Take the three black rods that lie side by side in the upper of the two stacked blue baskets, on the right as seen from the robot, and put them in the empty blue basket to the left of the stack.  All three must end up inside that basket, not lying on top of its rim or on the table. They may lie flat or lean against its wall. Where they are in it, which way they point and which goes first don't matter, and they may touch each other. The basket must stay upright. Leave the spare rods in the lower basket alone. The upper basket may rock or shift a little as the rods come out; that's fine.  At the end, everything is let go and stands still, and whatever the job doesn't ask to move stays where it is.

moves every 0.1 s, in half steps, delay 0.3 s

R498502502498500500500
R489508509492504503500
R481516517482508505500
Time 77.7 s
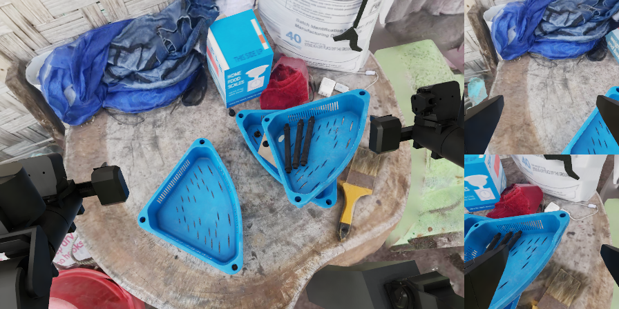C569 R585629322483565574598501522087 L434626291484565574598502519087

R470526526474512506500
R460534531468516506500
R454544531464520504500
R448554531462524499500
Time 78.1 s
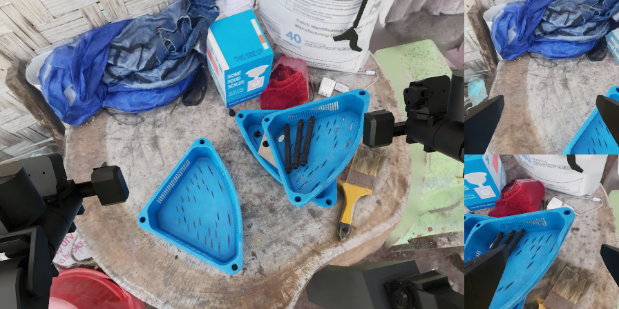C569 R582631324484571569598505518087 L434626291484565574598502519086

R442562528460526497500
R440568524460526493500
R439570516465526488500
R441572508469526486500
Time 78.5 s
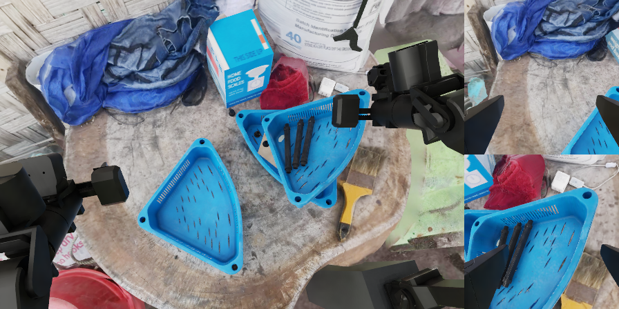C569 R573641330492586551600509502087 L434626291484565574598502520086

R448570502475524484500
R456566499479520483500
R464554496483516483500
R474540494489512487500
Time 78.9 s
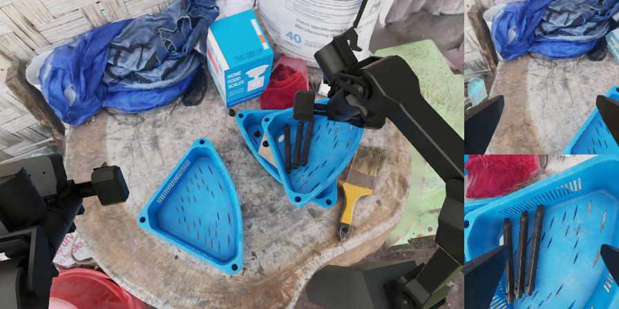C569 R560655333506596529599499483087 L434626291484565574598502520086

R486524495495508492500
R496510500
hold
hold
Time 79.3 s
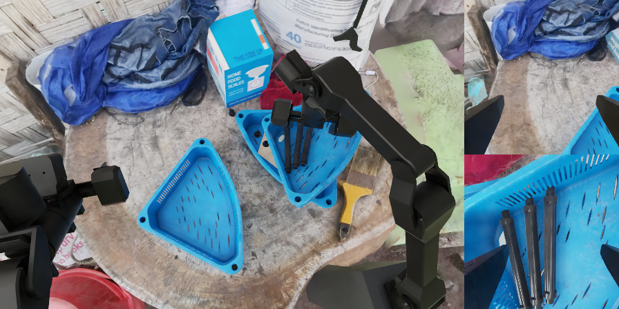C569 R554665332519597518595487473087 L434626291484565574598502519086

hold
hold
R504512502500498496460
R504524504501496492460
R506530504501496490460
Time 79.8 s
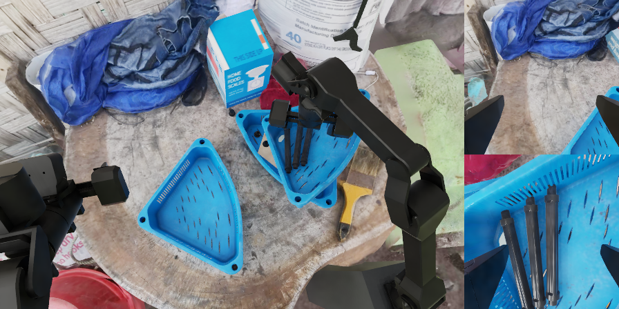C569 R554666332520596517595485473087 L434626291484565574598502519086

R506530504501496490474
R504522502498498494500
R502514502
R502510502
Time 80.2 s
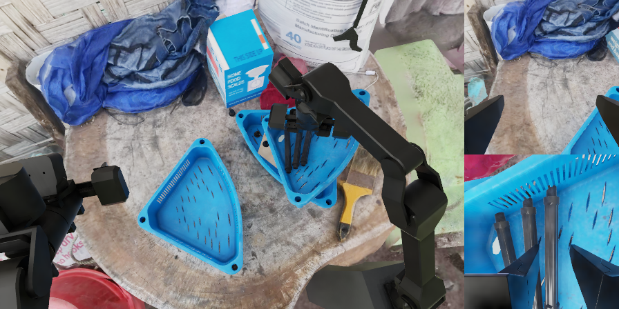C569 R555670332524595518595481474028 L434626291484565574598502519086

R502514500
R502516500
R504516500
R504514500
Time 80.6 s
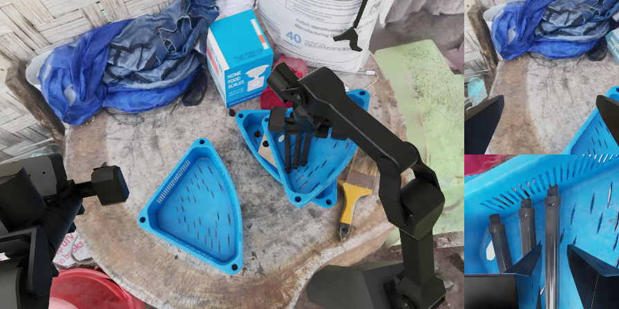C569 R555673333526595518594479475023 L434626291484565574598502519086

R504514500
R504512500
R502508498
R502504498
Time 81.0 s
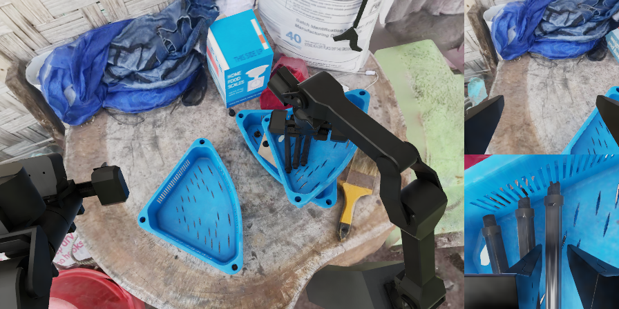C569 R556677333526595518594478475023 L434626291484565574598502519086

R502502500500500500477
R500502500500500500477
R500502500500500500486
R500502500500500500486
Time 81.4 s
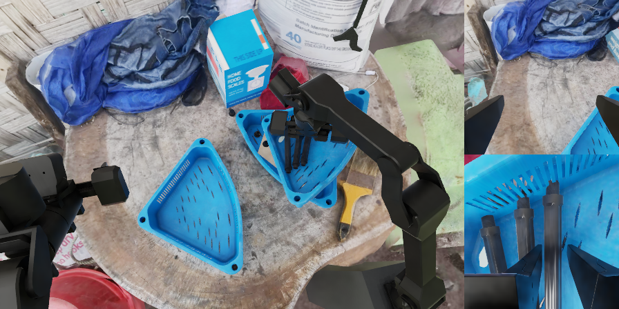C569 R556678333526595518595479475019 L434626291484565574598502519086

R500502498500500500486
R502476498
R502452498
R498418496508500505490
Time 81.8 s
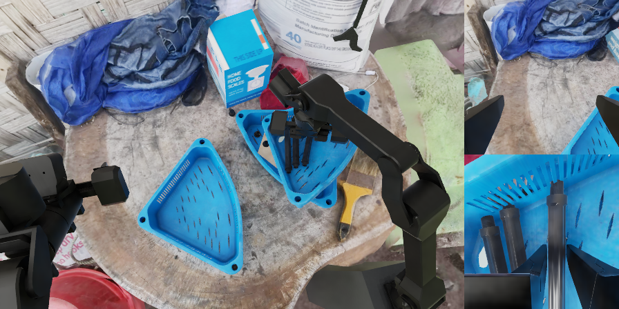C569 R556678333526595518595479475015 L434626291484565574598502519086

R493394491516500507490
R467390482523500514490
R444398468529500518490
R457444477519500513490
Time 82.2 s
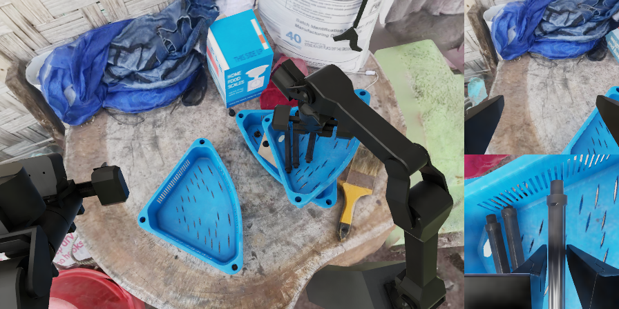C569 R556667332525595520595481475015 L434626291484565574598502519086

R484482493506500504490
hold
hold
hold
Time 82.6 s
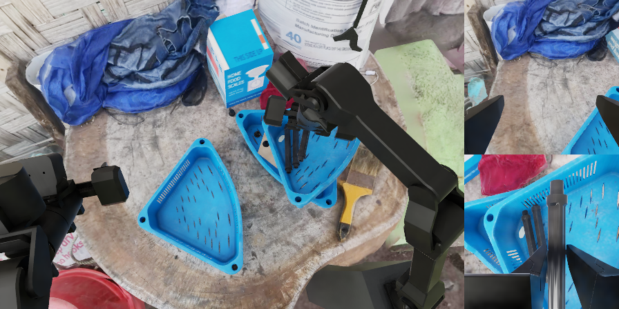C569 R549651328516593534596493473015 L434626291484565574598502519086

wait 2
R478506497502496502490
R419522486504482506490
R346544466503464512490
R286566433503450516490
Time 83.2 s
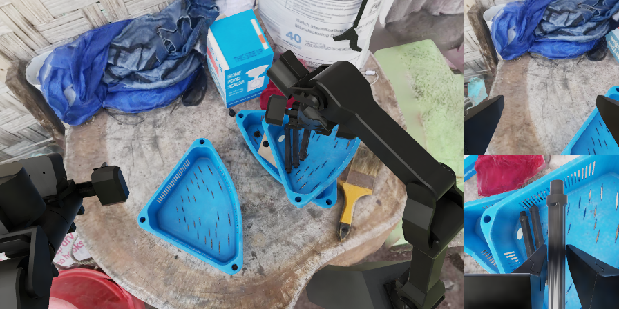C569 R549652328517593533596492473015 L434626291484565574598502519086

R260576396503442518490
R263580360503440520490
R292572346501444518490
R341560357499454514490
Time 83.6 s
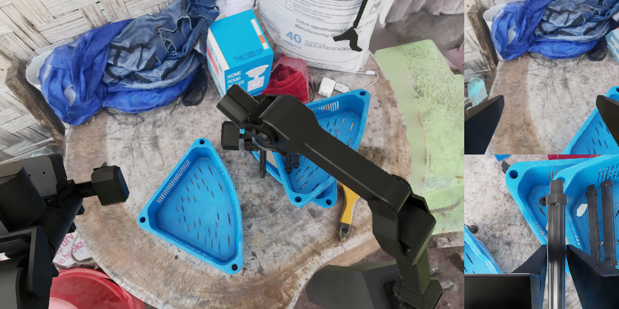C569 R516662319499593538600501499015 L434626291484565574598502519086

R404536405499472510490
R461516459500490506490
R494502496
R502500504
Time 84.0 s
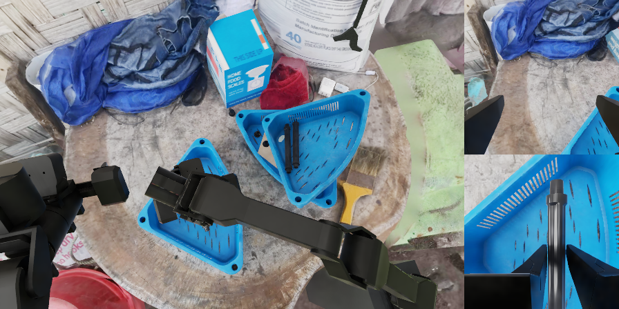C569 R479675290476591533593512534015 L434626291484565574598502519086

hold
hold
hold
hold
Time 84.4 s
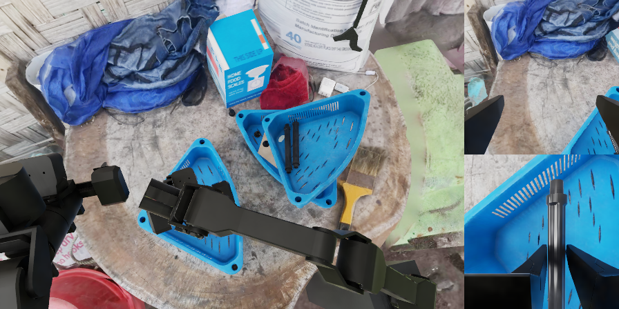C569 R476677288474591533592514536015 L434626291484565574598502519086

R500512500498500498490
R498524500496498498490
R498532500494498498490
R500532500494498498490
R498532498494498498490
R498532498
R498532498496500498490
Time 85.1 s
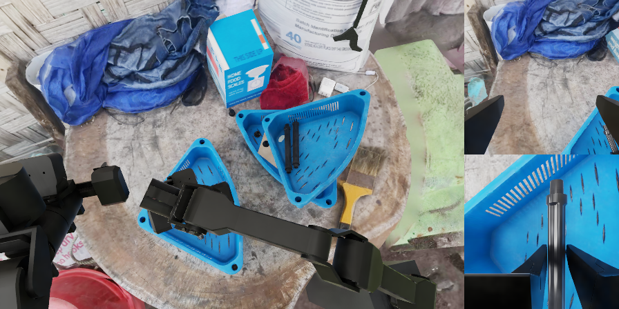C569 R476681288475592530592513536015 L434626291484565574598502519086

R500522500
R498518500
R500522500
R502522500
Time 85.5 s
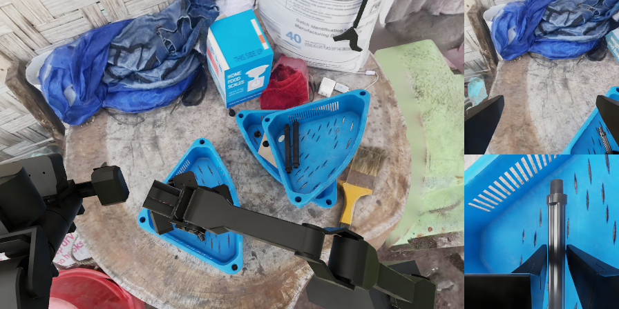C569 R476687287476593528592513536015 L434626291484565574598502519086

R502516500
R500506500498500500514
R500500500498500500510
R502476496500500500509
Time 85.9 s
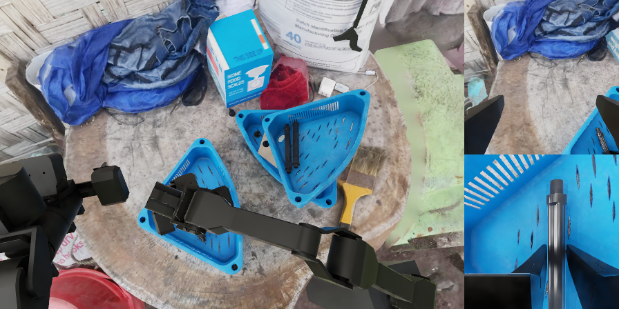C569 R476691287476593527592513536015 L434626291484565574598502520086

R505456492
R515420493502500502505
R522396494
R545396513
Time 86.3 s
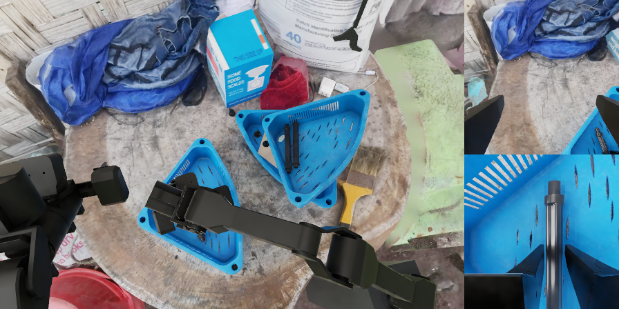C569 R476689287477593527592513536022 L434626291484565574598502520086

R564404528498500498500
R545450523
R514484507
R496502496
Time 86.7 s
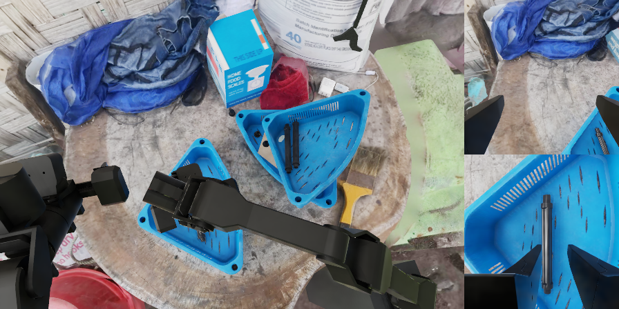C569 R482669288476593528593514535024 L434626291484565574598502520086

hold
hold
hold
hold
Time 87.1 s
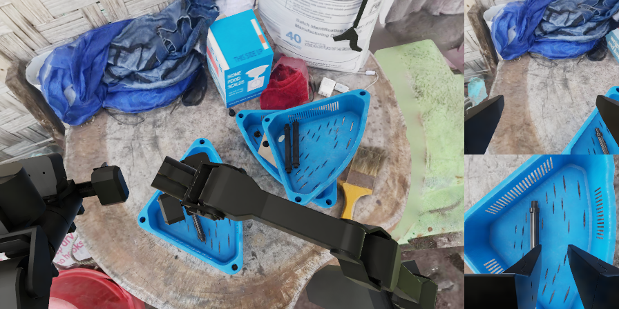C569 R486665290476593527592513536024 L434626291484565574598502520086

R513502515500502498500
R552504556501512490500
R605508603499526480500
R651506635496536474500
R683506635492540471500
R697504618490542471500
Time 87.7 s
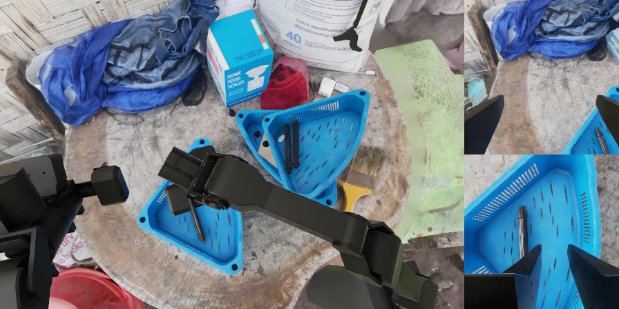C569 R493666297482594528595509530024 L434626291484565574598502520086

R688500589490538473500
R654498561490530477500
R596496531493518487500
R539498511496506496500
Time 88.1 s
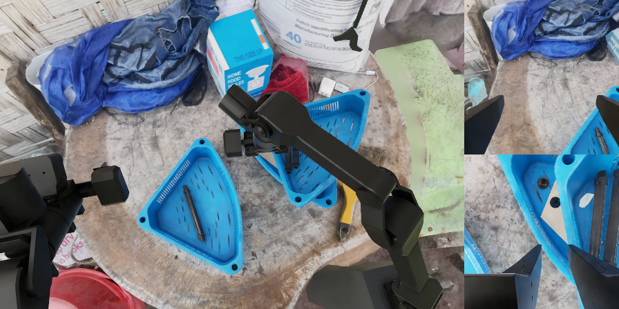C569 R529666322508597524600491502024 L434626291484565574598502520086

R506500500
hold
hold
hold
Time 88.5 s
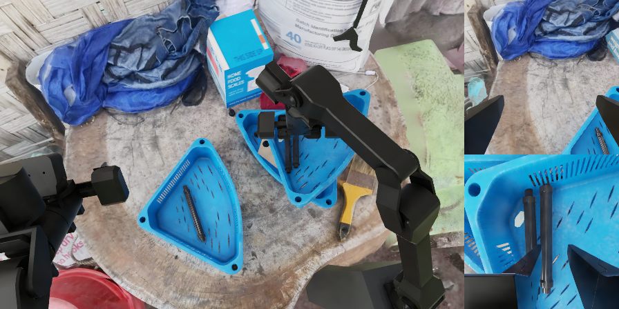C569 R546666328518597518598483492024 L434626291484565574598502520086

hold
R500512500496502500500
R502526500494502498500
R502530498492502497500
R502530498492502497500
R504530500492502499500
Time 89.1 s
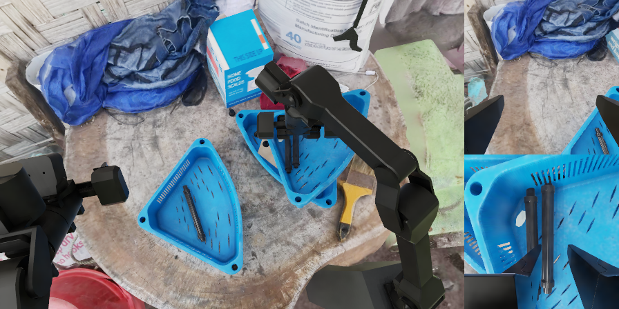C569 R546667328518597517598483492024 L434626291484565574598502520086

R504530500490502497500
R504530500490502497500
R502520500494502500500
R504516500496500500500
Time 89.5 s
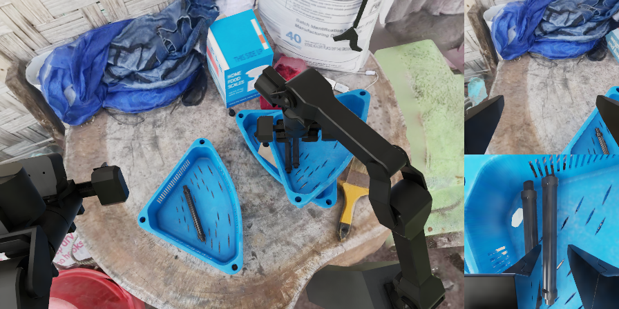C569 R546673328520597511598481492024 L434626291484565574598502520086

R504518498496500498500
R506516498
R506512498
R506508500
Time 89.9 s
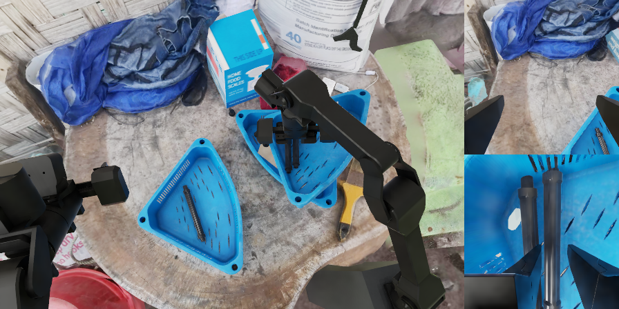C569 R547677328521598507598480492024 L434626291484565574598502520086

R504504498
R502502500500500500476
R502500500500500500476
R500500500500500500486
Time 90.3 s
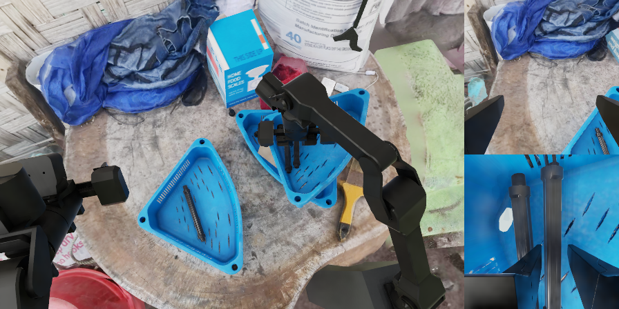C569 R548680327522597506597479492024 L434626291484565574598502520086

R500500500500500500486
R500500500500500500486
R502476498504500502490
R502452498508500505490
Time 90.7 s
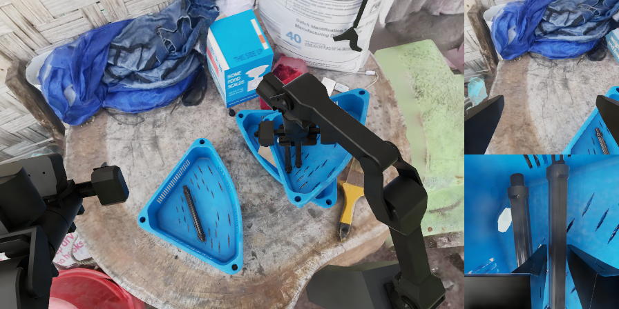C569 R548680327522597506597479492015 L434626291484565574598502520086

R498416494517500509490
R493394491525500516490
R470394476527500518490
R446404464525500520490
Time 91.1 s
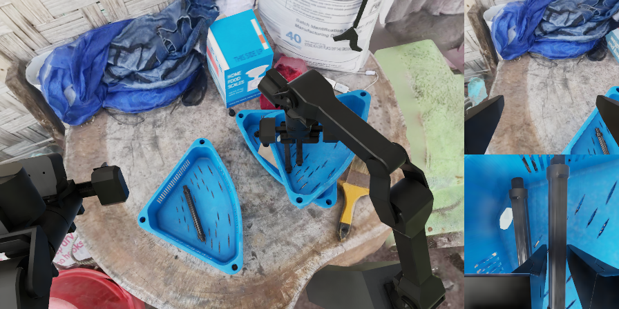C569 R548674327519598510598482491015 L434626291484565574598502520086

R458448473513500511490
R487480491506500504490
hold
hold
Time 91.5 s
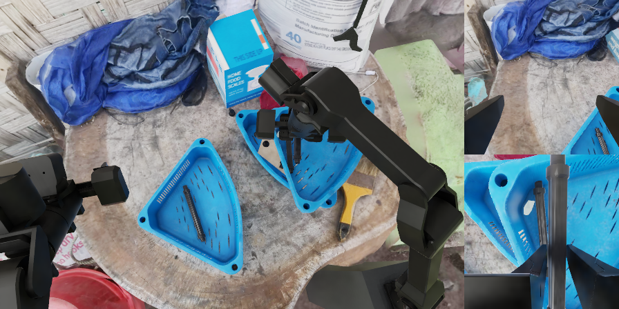C569 R541654322508596526599495490015 L434626291484565574598502520086

hold
hold
hold
hold
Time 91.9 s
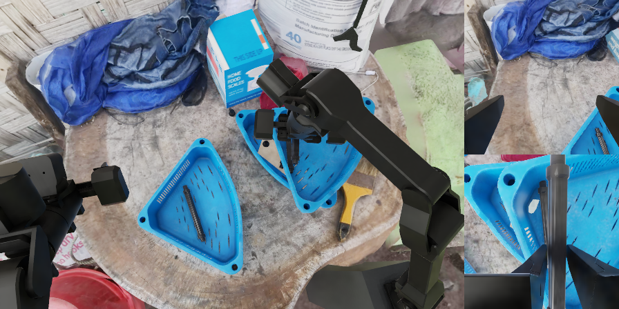C569 R541653322507596526599495489015 L434626291484565574598502520086

hold
hold
hold
hold
R484506497500496502490
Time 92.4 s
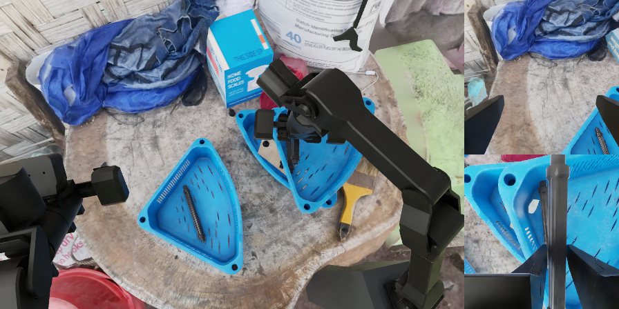C569 R541653322507596527599495489015 L434626291484565574598502520086

R437520484502486504490
R378540460502474506490
R332558431503462508490
R312566401503458510490
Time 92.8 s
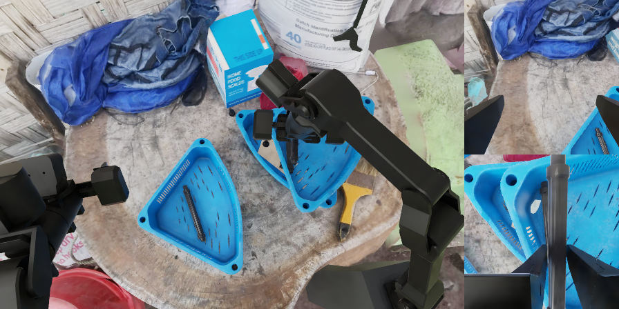C569 R539654322506596528600496491015 L434626291484565574598502520086

R316570377501456512490
R338564369501460512490
R376554383499468510490
R427536421500480504490
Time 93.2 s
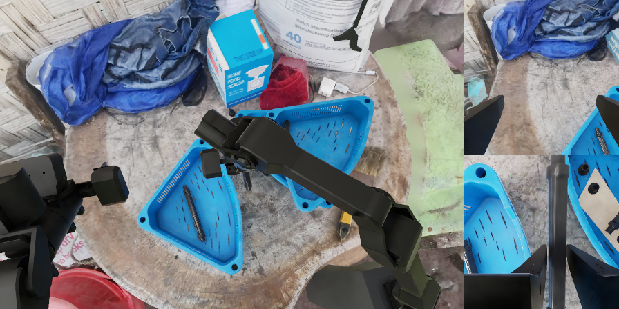C569 R506666306493595529598502518015 L434626291484565574598502520086

R472516468500492502490
R494504496
hold
hold
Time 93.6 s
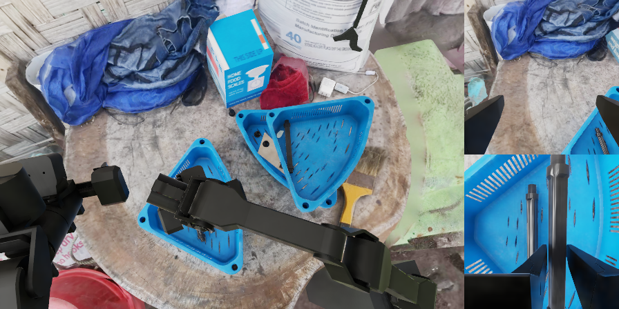C569 R484675286483595527593507537015 L434626291484565574598502520086

hold
hold
hold
hold
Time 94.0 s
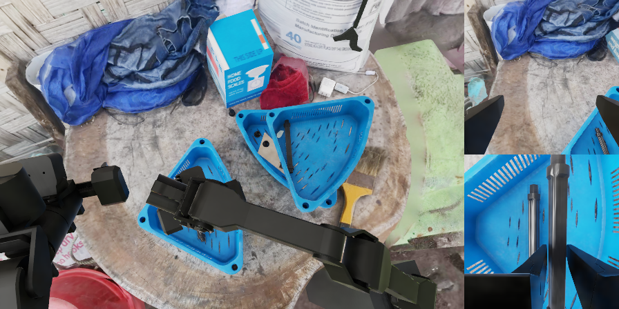C569 R484675286482595527593507536015 L434626291484565574598502520086

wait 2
R500514500498500496490
R500524500
R502532498498500494490
R502532498497500492490
R502530500496500494490
R502530500498500494490
R502532498498500494490
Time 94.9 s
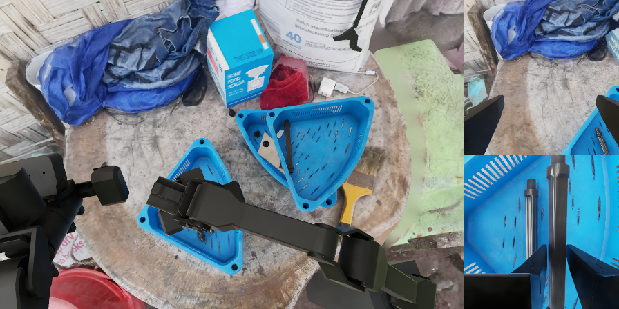C569 R484680286485596526593505536015 L434626291484565574598502520086

R500532498496500494490
R502530500496500494490
R502528500498500494490
R500520500
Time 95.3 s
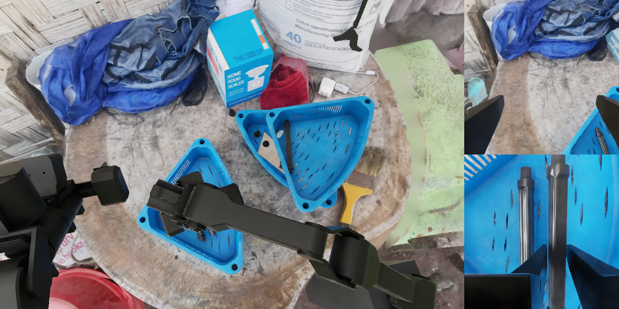C569 R485686286489596524593501536015 L434626291484565574598502520086

R500514500
R500506500500500500514
R500502500500500500510
R502476498500500502509
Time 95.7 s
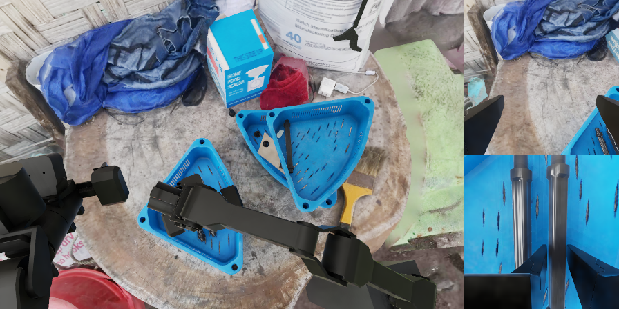C569 R485691286493597523593499536015 L434626291484565574598502520086

R502454494502500504500
R506420494505500510500
R510396497507502517500
R527390512507502515500
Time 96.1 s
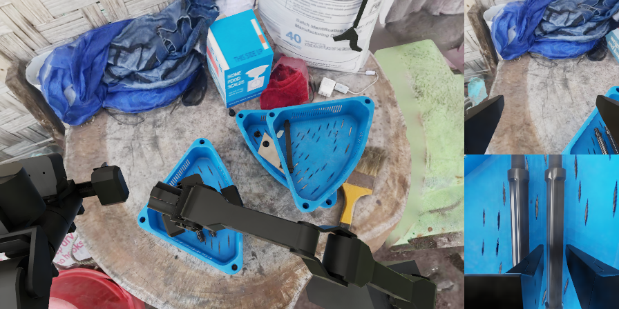C569 R485688285492597523593499536022 L434626291484565574598502520086

R544394527505500510500
R555402540506500506500
R559404544506500506500
R536446527
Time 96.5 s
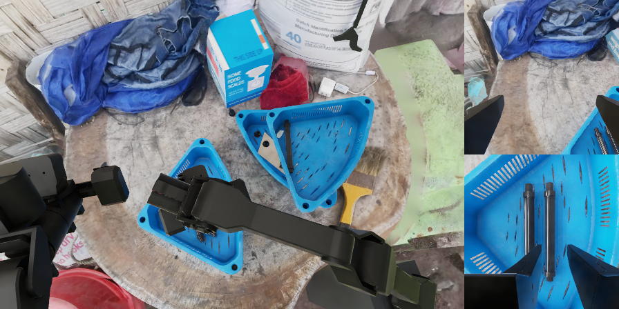C569 R488668286483595527593507536023 L434626291484565574598502520086

R512484507
R498504496
hold
hold
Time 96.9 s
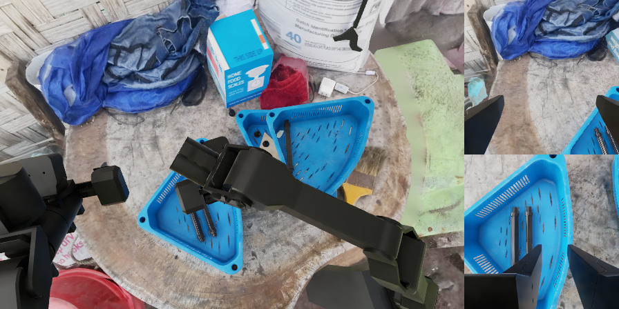C569 R497653293479593530593509536023 L434626291484565574598502520086

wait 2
R511504515498502500500
R541514549494510500500
R582522588486520501500
R619528614480528501500
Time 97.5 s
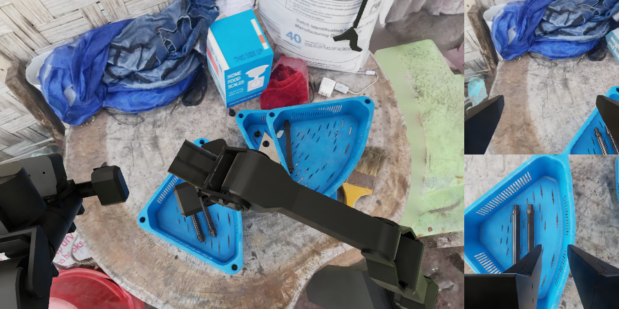C569 R497654293479593530593509536023 L434626291484565574598502520086

R644532618478532505500
R655532607480534507500
R649530584481532509500
R620522558485524509500
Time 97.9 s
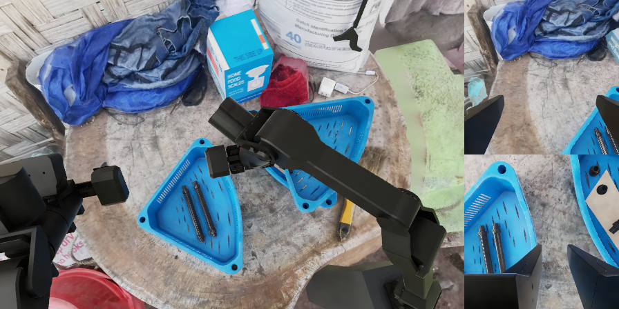C569 R515658311483596523597513520023 L434626291484565574598502520086

R576512529491514507500
R529504510496506504500
R504500500
R498496500
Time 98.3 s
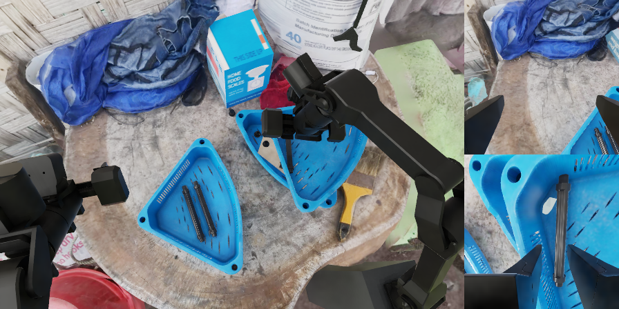C569 R542664326482597515598519498023 L434626291484565574598502520086

hold
hold
hold
R498512500
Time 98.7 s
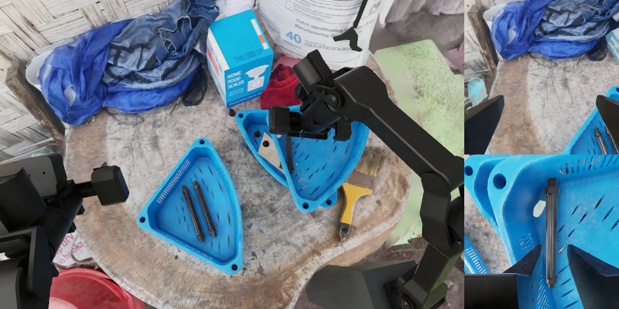C569 R544664327481597514598520497023 L434626291484565574598502520086

R494524500
R492530499
R494530502
R494528502
R494528502
R494530502502500500500
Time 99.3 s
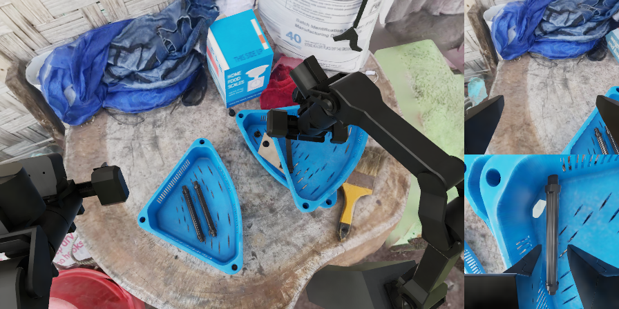C569 R543668326480597514598520497023 L434626291484565574598502520086

R496522500
R496520500
R496518502
R496516504
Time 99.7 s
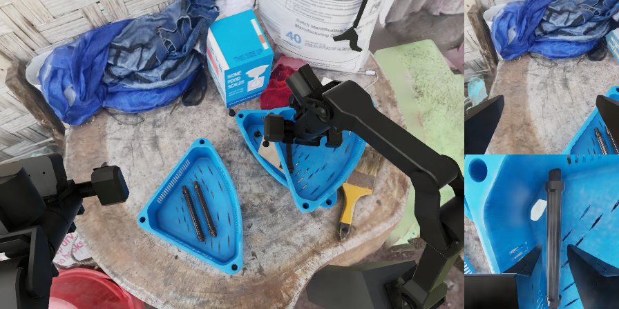C569 R542674326480597514598520497023 L434626291484565574598502520086

R498514502
R498508500
R498504500
R500504500500500500477
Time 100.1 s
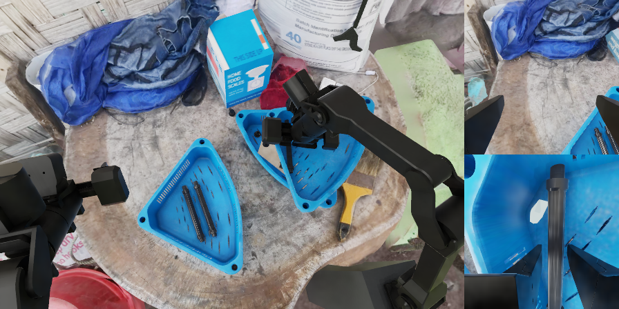C569 R541677327480597515598520498023 L434626291484565574598502520086

R500502500500500500477
R500500500500500500486
R500500500500500500486
R500500500500500500486
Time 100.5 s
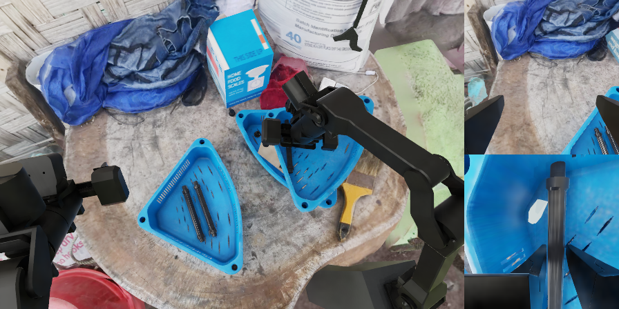C569 R541678327480597515598520498015 L434626291484565574598502520086

R502476500
R502452498
R502416496
R504394496
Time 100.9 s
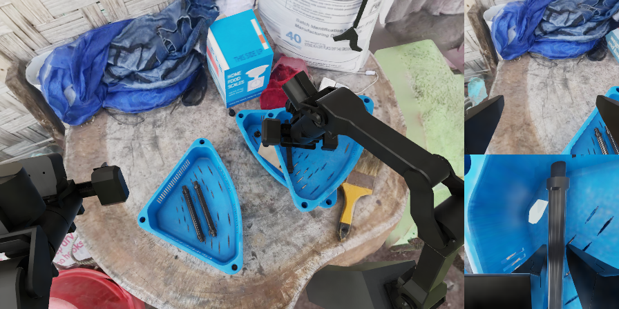C569 R541677327480597515598520498015 L434626291484565574598502520086

R480392477
R455402461
R462446469
R487484491
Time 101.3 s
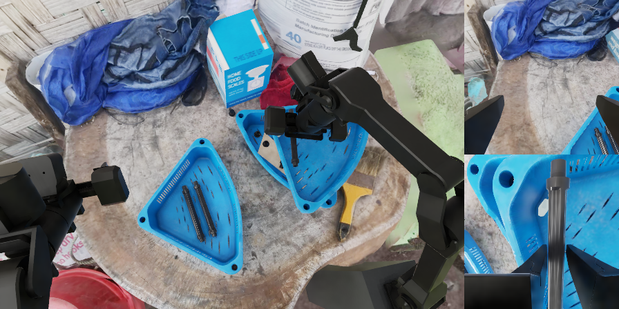C569 R541661326480597515598520497015 L434626291484565574598502520086

R504504502
hold
hold
hold
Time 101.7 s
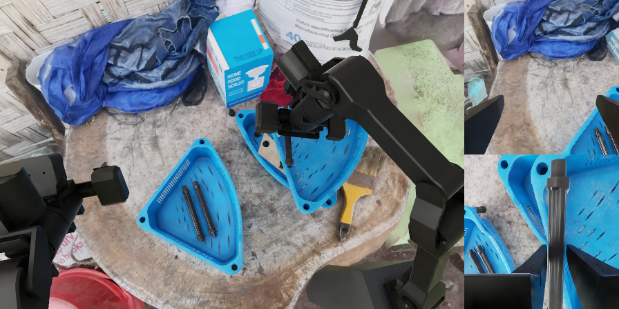C569 R536651321480597515598520497015 L434626291484565574598502520086

hold
R486506497500496498490
R451522483502488496490
R405544459505478490490
R370564435507472486490
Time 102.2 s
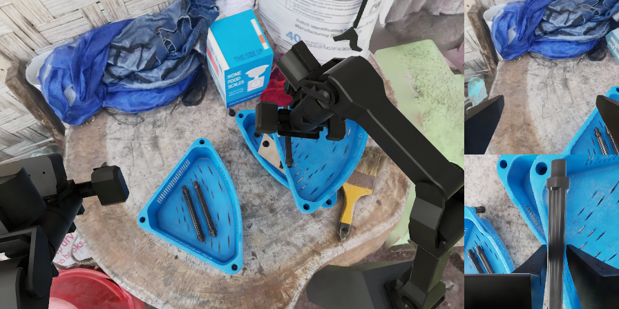C569 R535652321480597515598520497015 L434626291484565574598502520086

R354576412509468487490
R355578396511466487490
R371574389511468489490
R402560403511474491490
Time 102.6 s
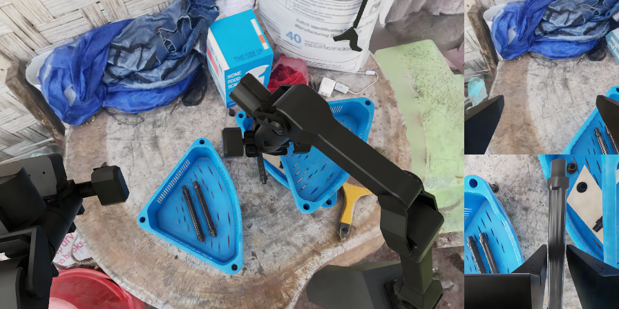C569 R515661312485598516598513514015 L434626291484565574598502520086

R442538436506484494490
R478516474502494498490
R496502496
hold
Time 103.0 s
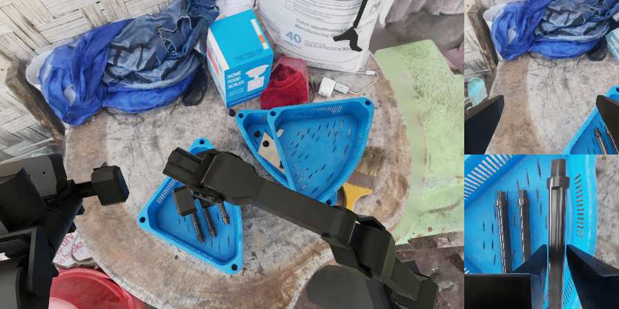C569 R492674292488597520594504535015 L434626291484565574598502520086

hold
hold
hold
hold
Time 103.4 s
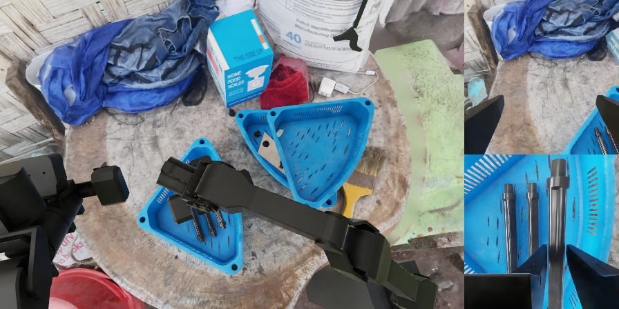C569 R491675290488597520593504536015 L434626291484565574598502520086

R500512500
R502524500498500496490
R502530502
R500530502498500496490
R500530500496500496490
R502532500496500494490
R500530500
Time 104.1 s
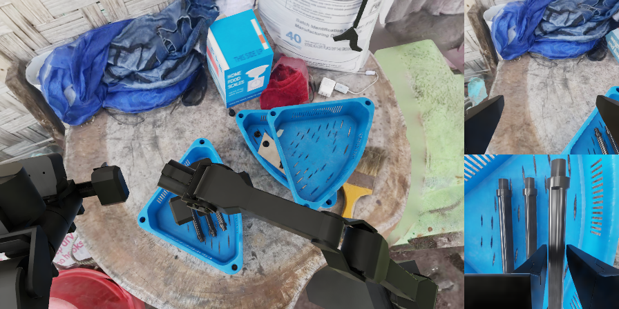C569 R491680290490598519593502536015 L434626291484565574598502520086

R500526502498500496490
R500524502
R500524502
R500520500
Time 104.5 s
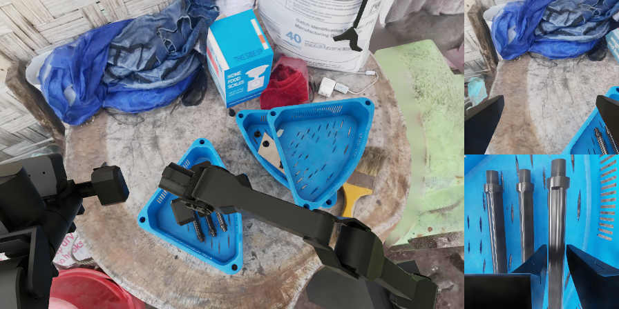C569 R491685290493598518593500536015 L434626291484565574598502520086

R500516500
R500506500500500500514
R500500500500500500510
R500476498500500500509
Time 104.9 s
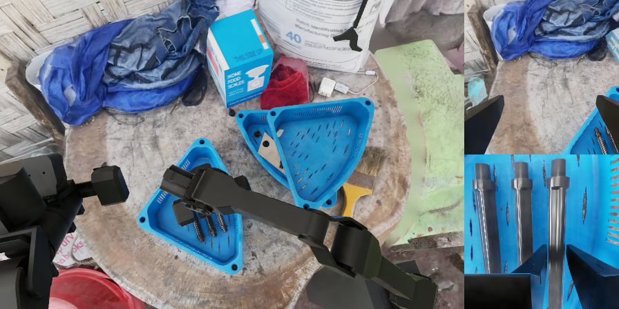C569 R491690290494598517593499536015 L434626291484565574598502520086

R500454496
R505420492503500508500
R507396490507500515500
R515384487509500517500
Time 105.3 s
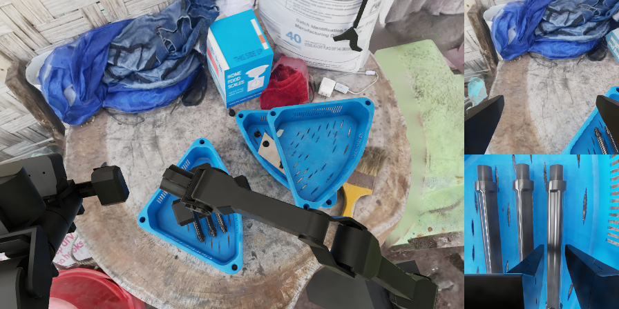C569 R491688290494598517593500536022 L434626291484565574598502520086

R525384486507500515500
R519432491503500508500
R506478496
R500504500
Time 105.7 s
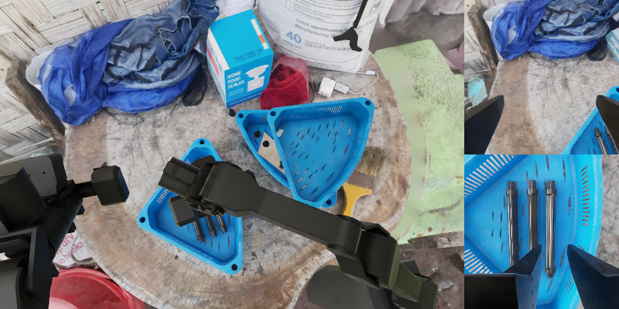C569 R493667288486597521593506536024 L434626291484565574598502520086

hold
hold
hold
hold
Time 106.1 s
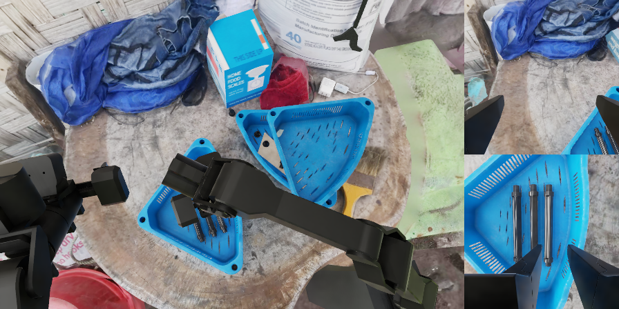C569 R495661287483596522593508536024 L434626291484565574598502520086

hold
hold
hold
hold
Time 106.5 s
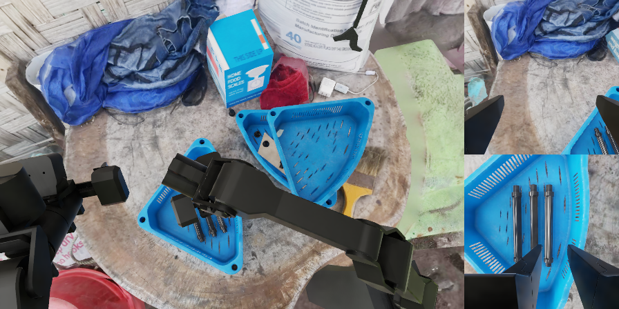C569 R495661287483596522593508536024 L434626291484565574598502520086

hold
hold
hold
hold
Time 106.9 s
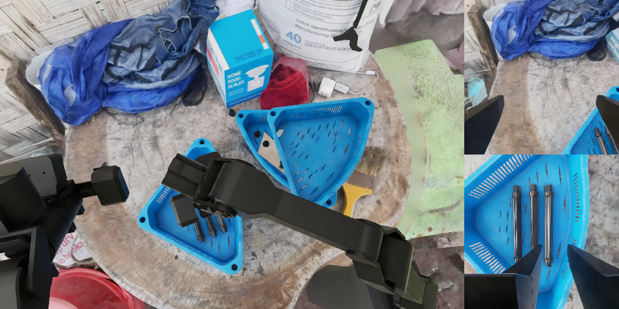C569 R495661287483596522593508536024 L434626291484565574598502520086

hold
hold
hold
hold
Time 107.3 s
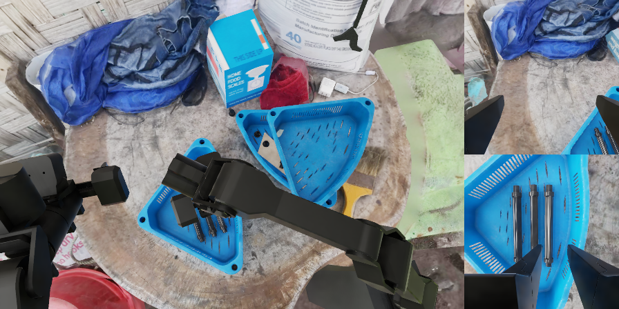C569 R495661287483596522593508536024 L434626291484565574598502520086

done
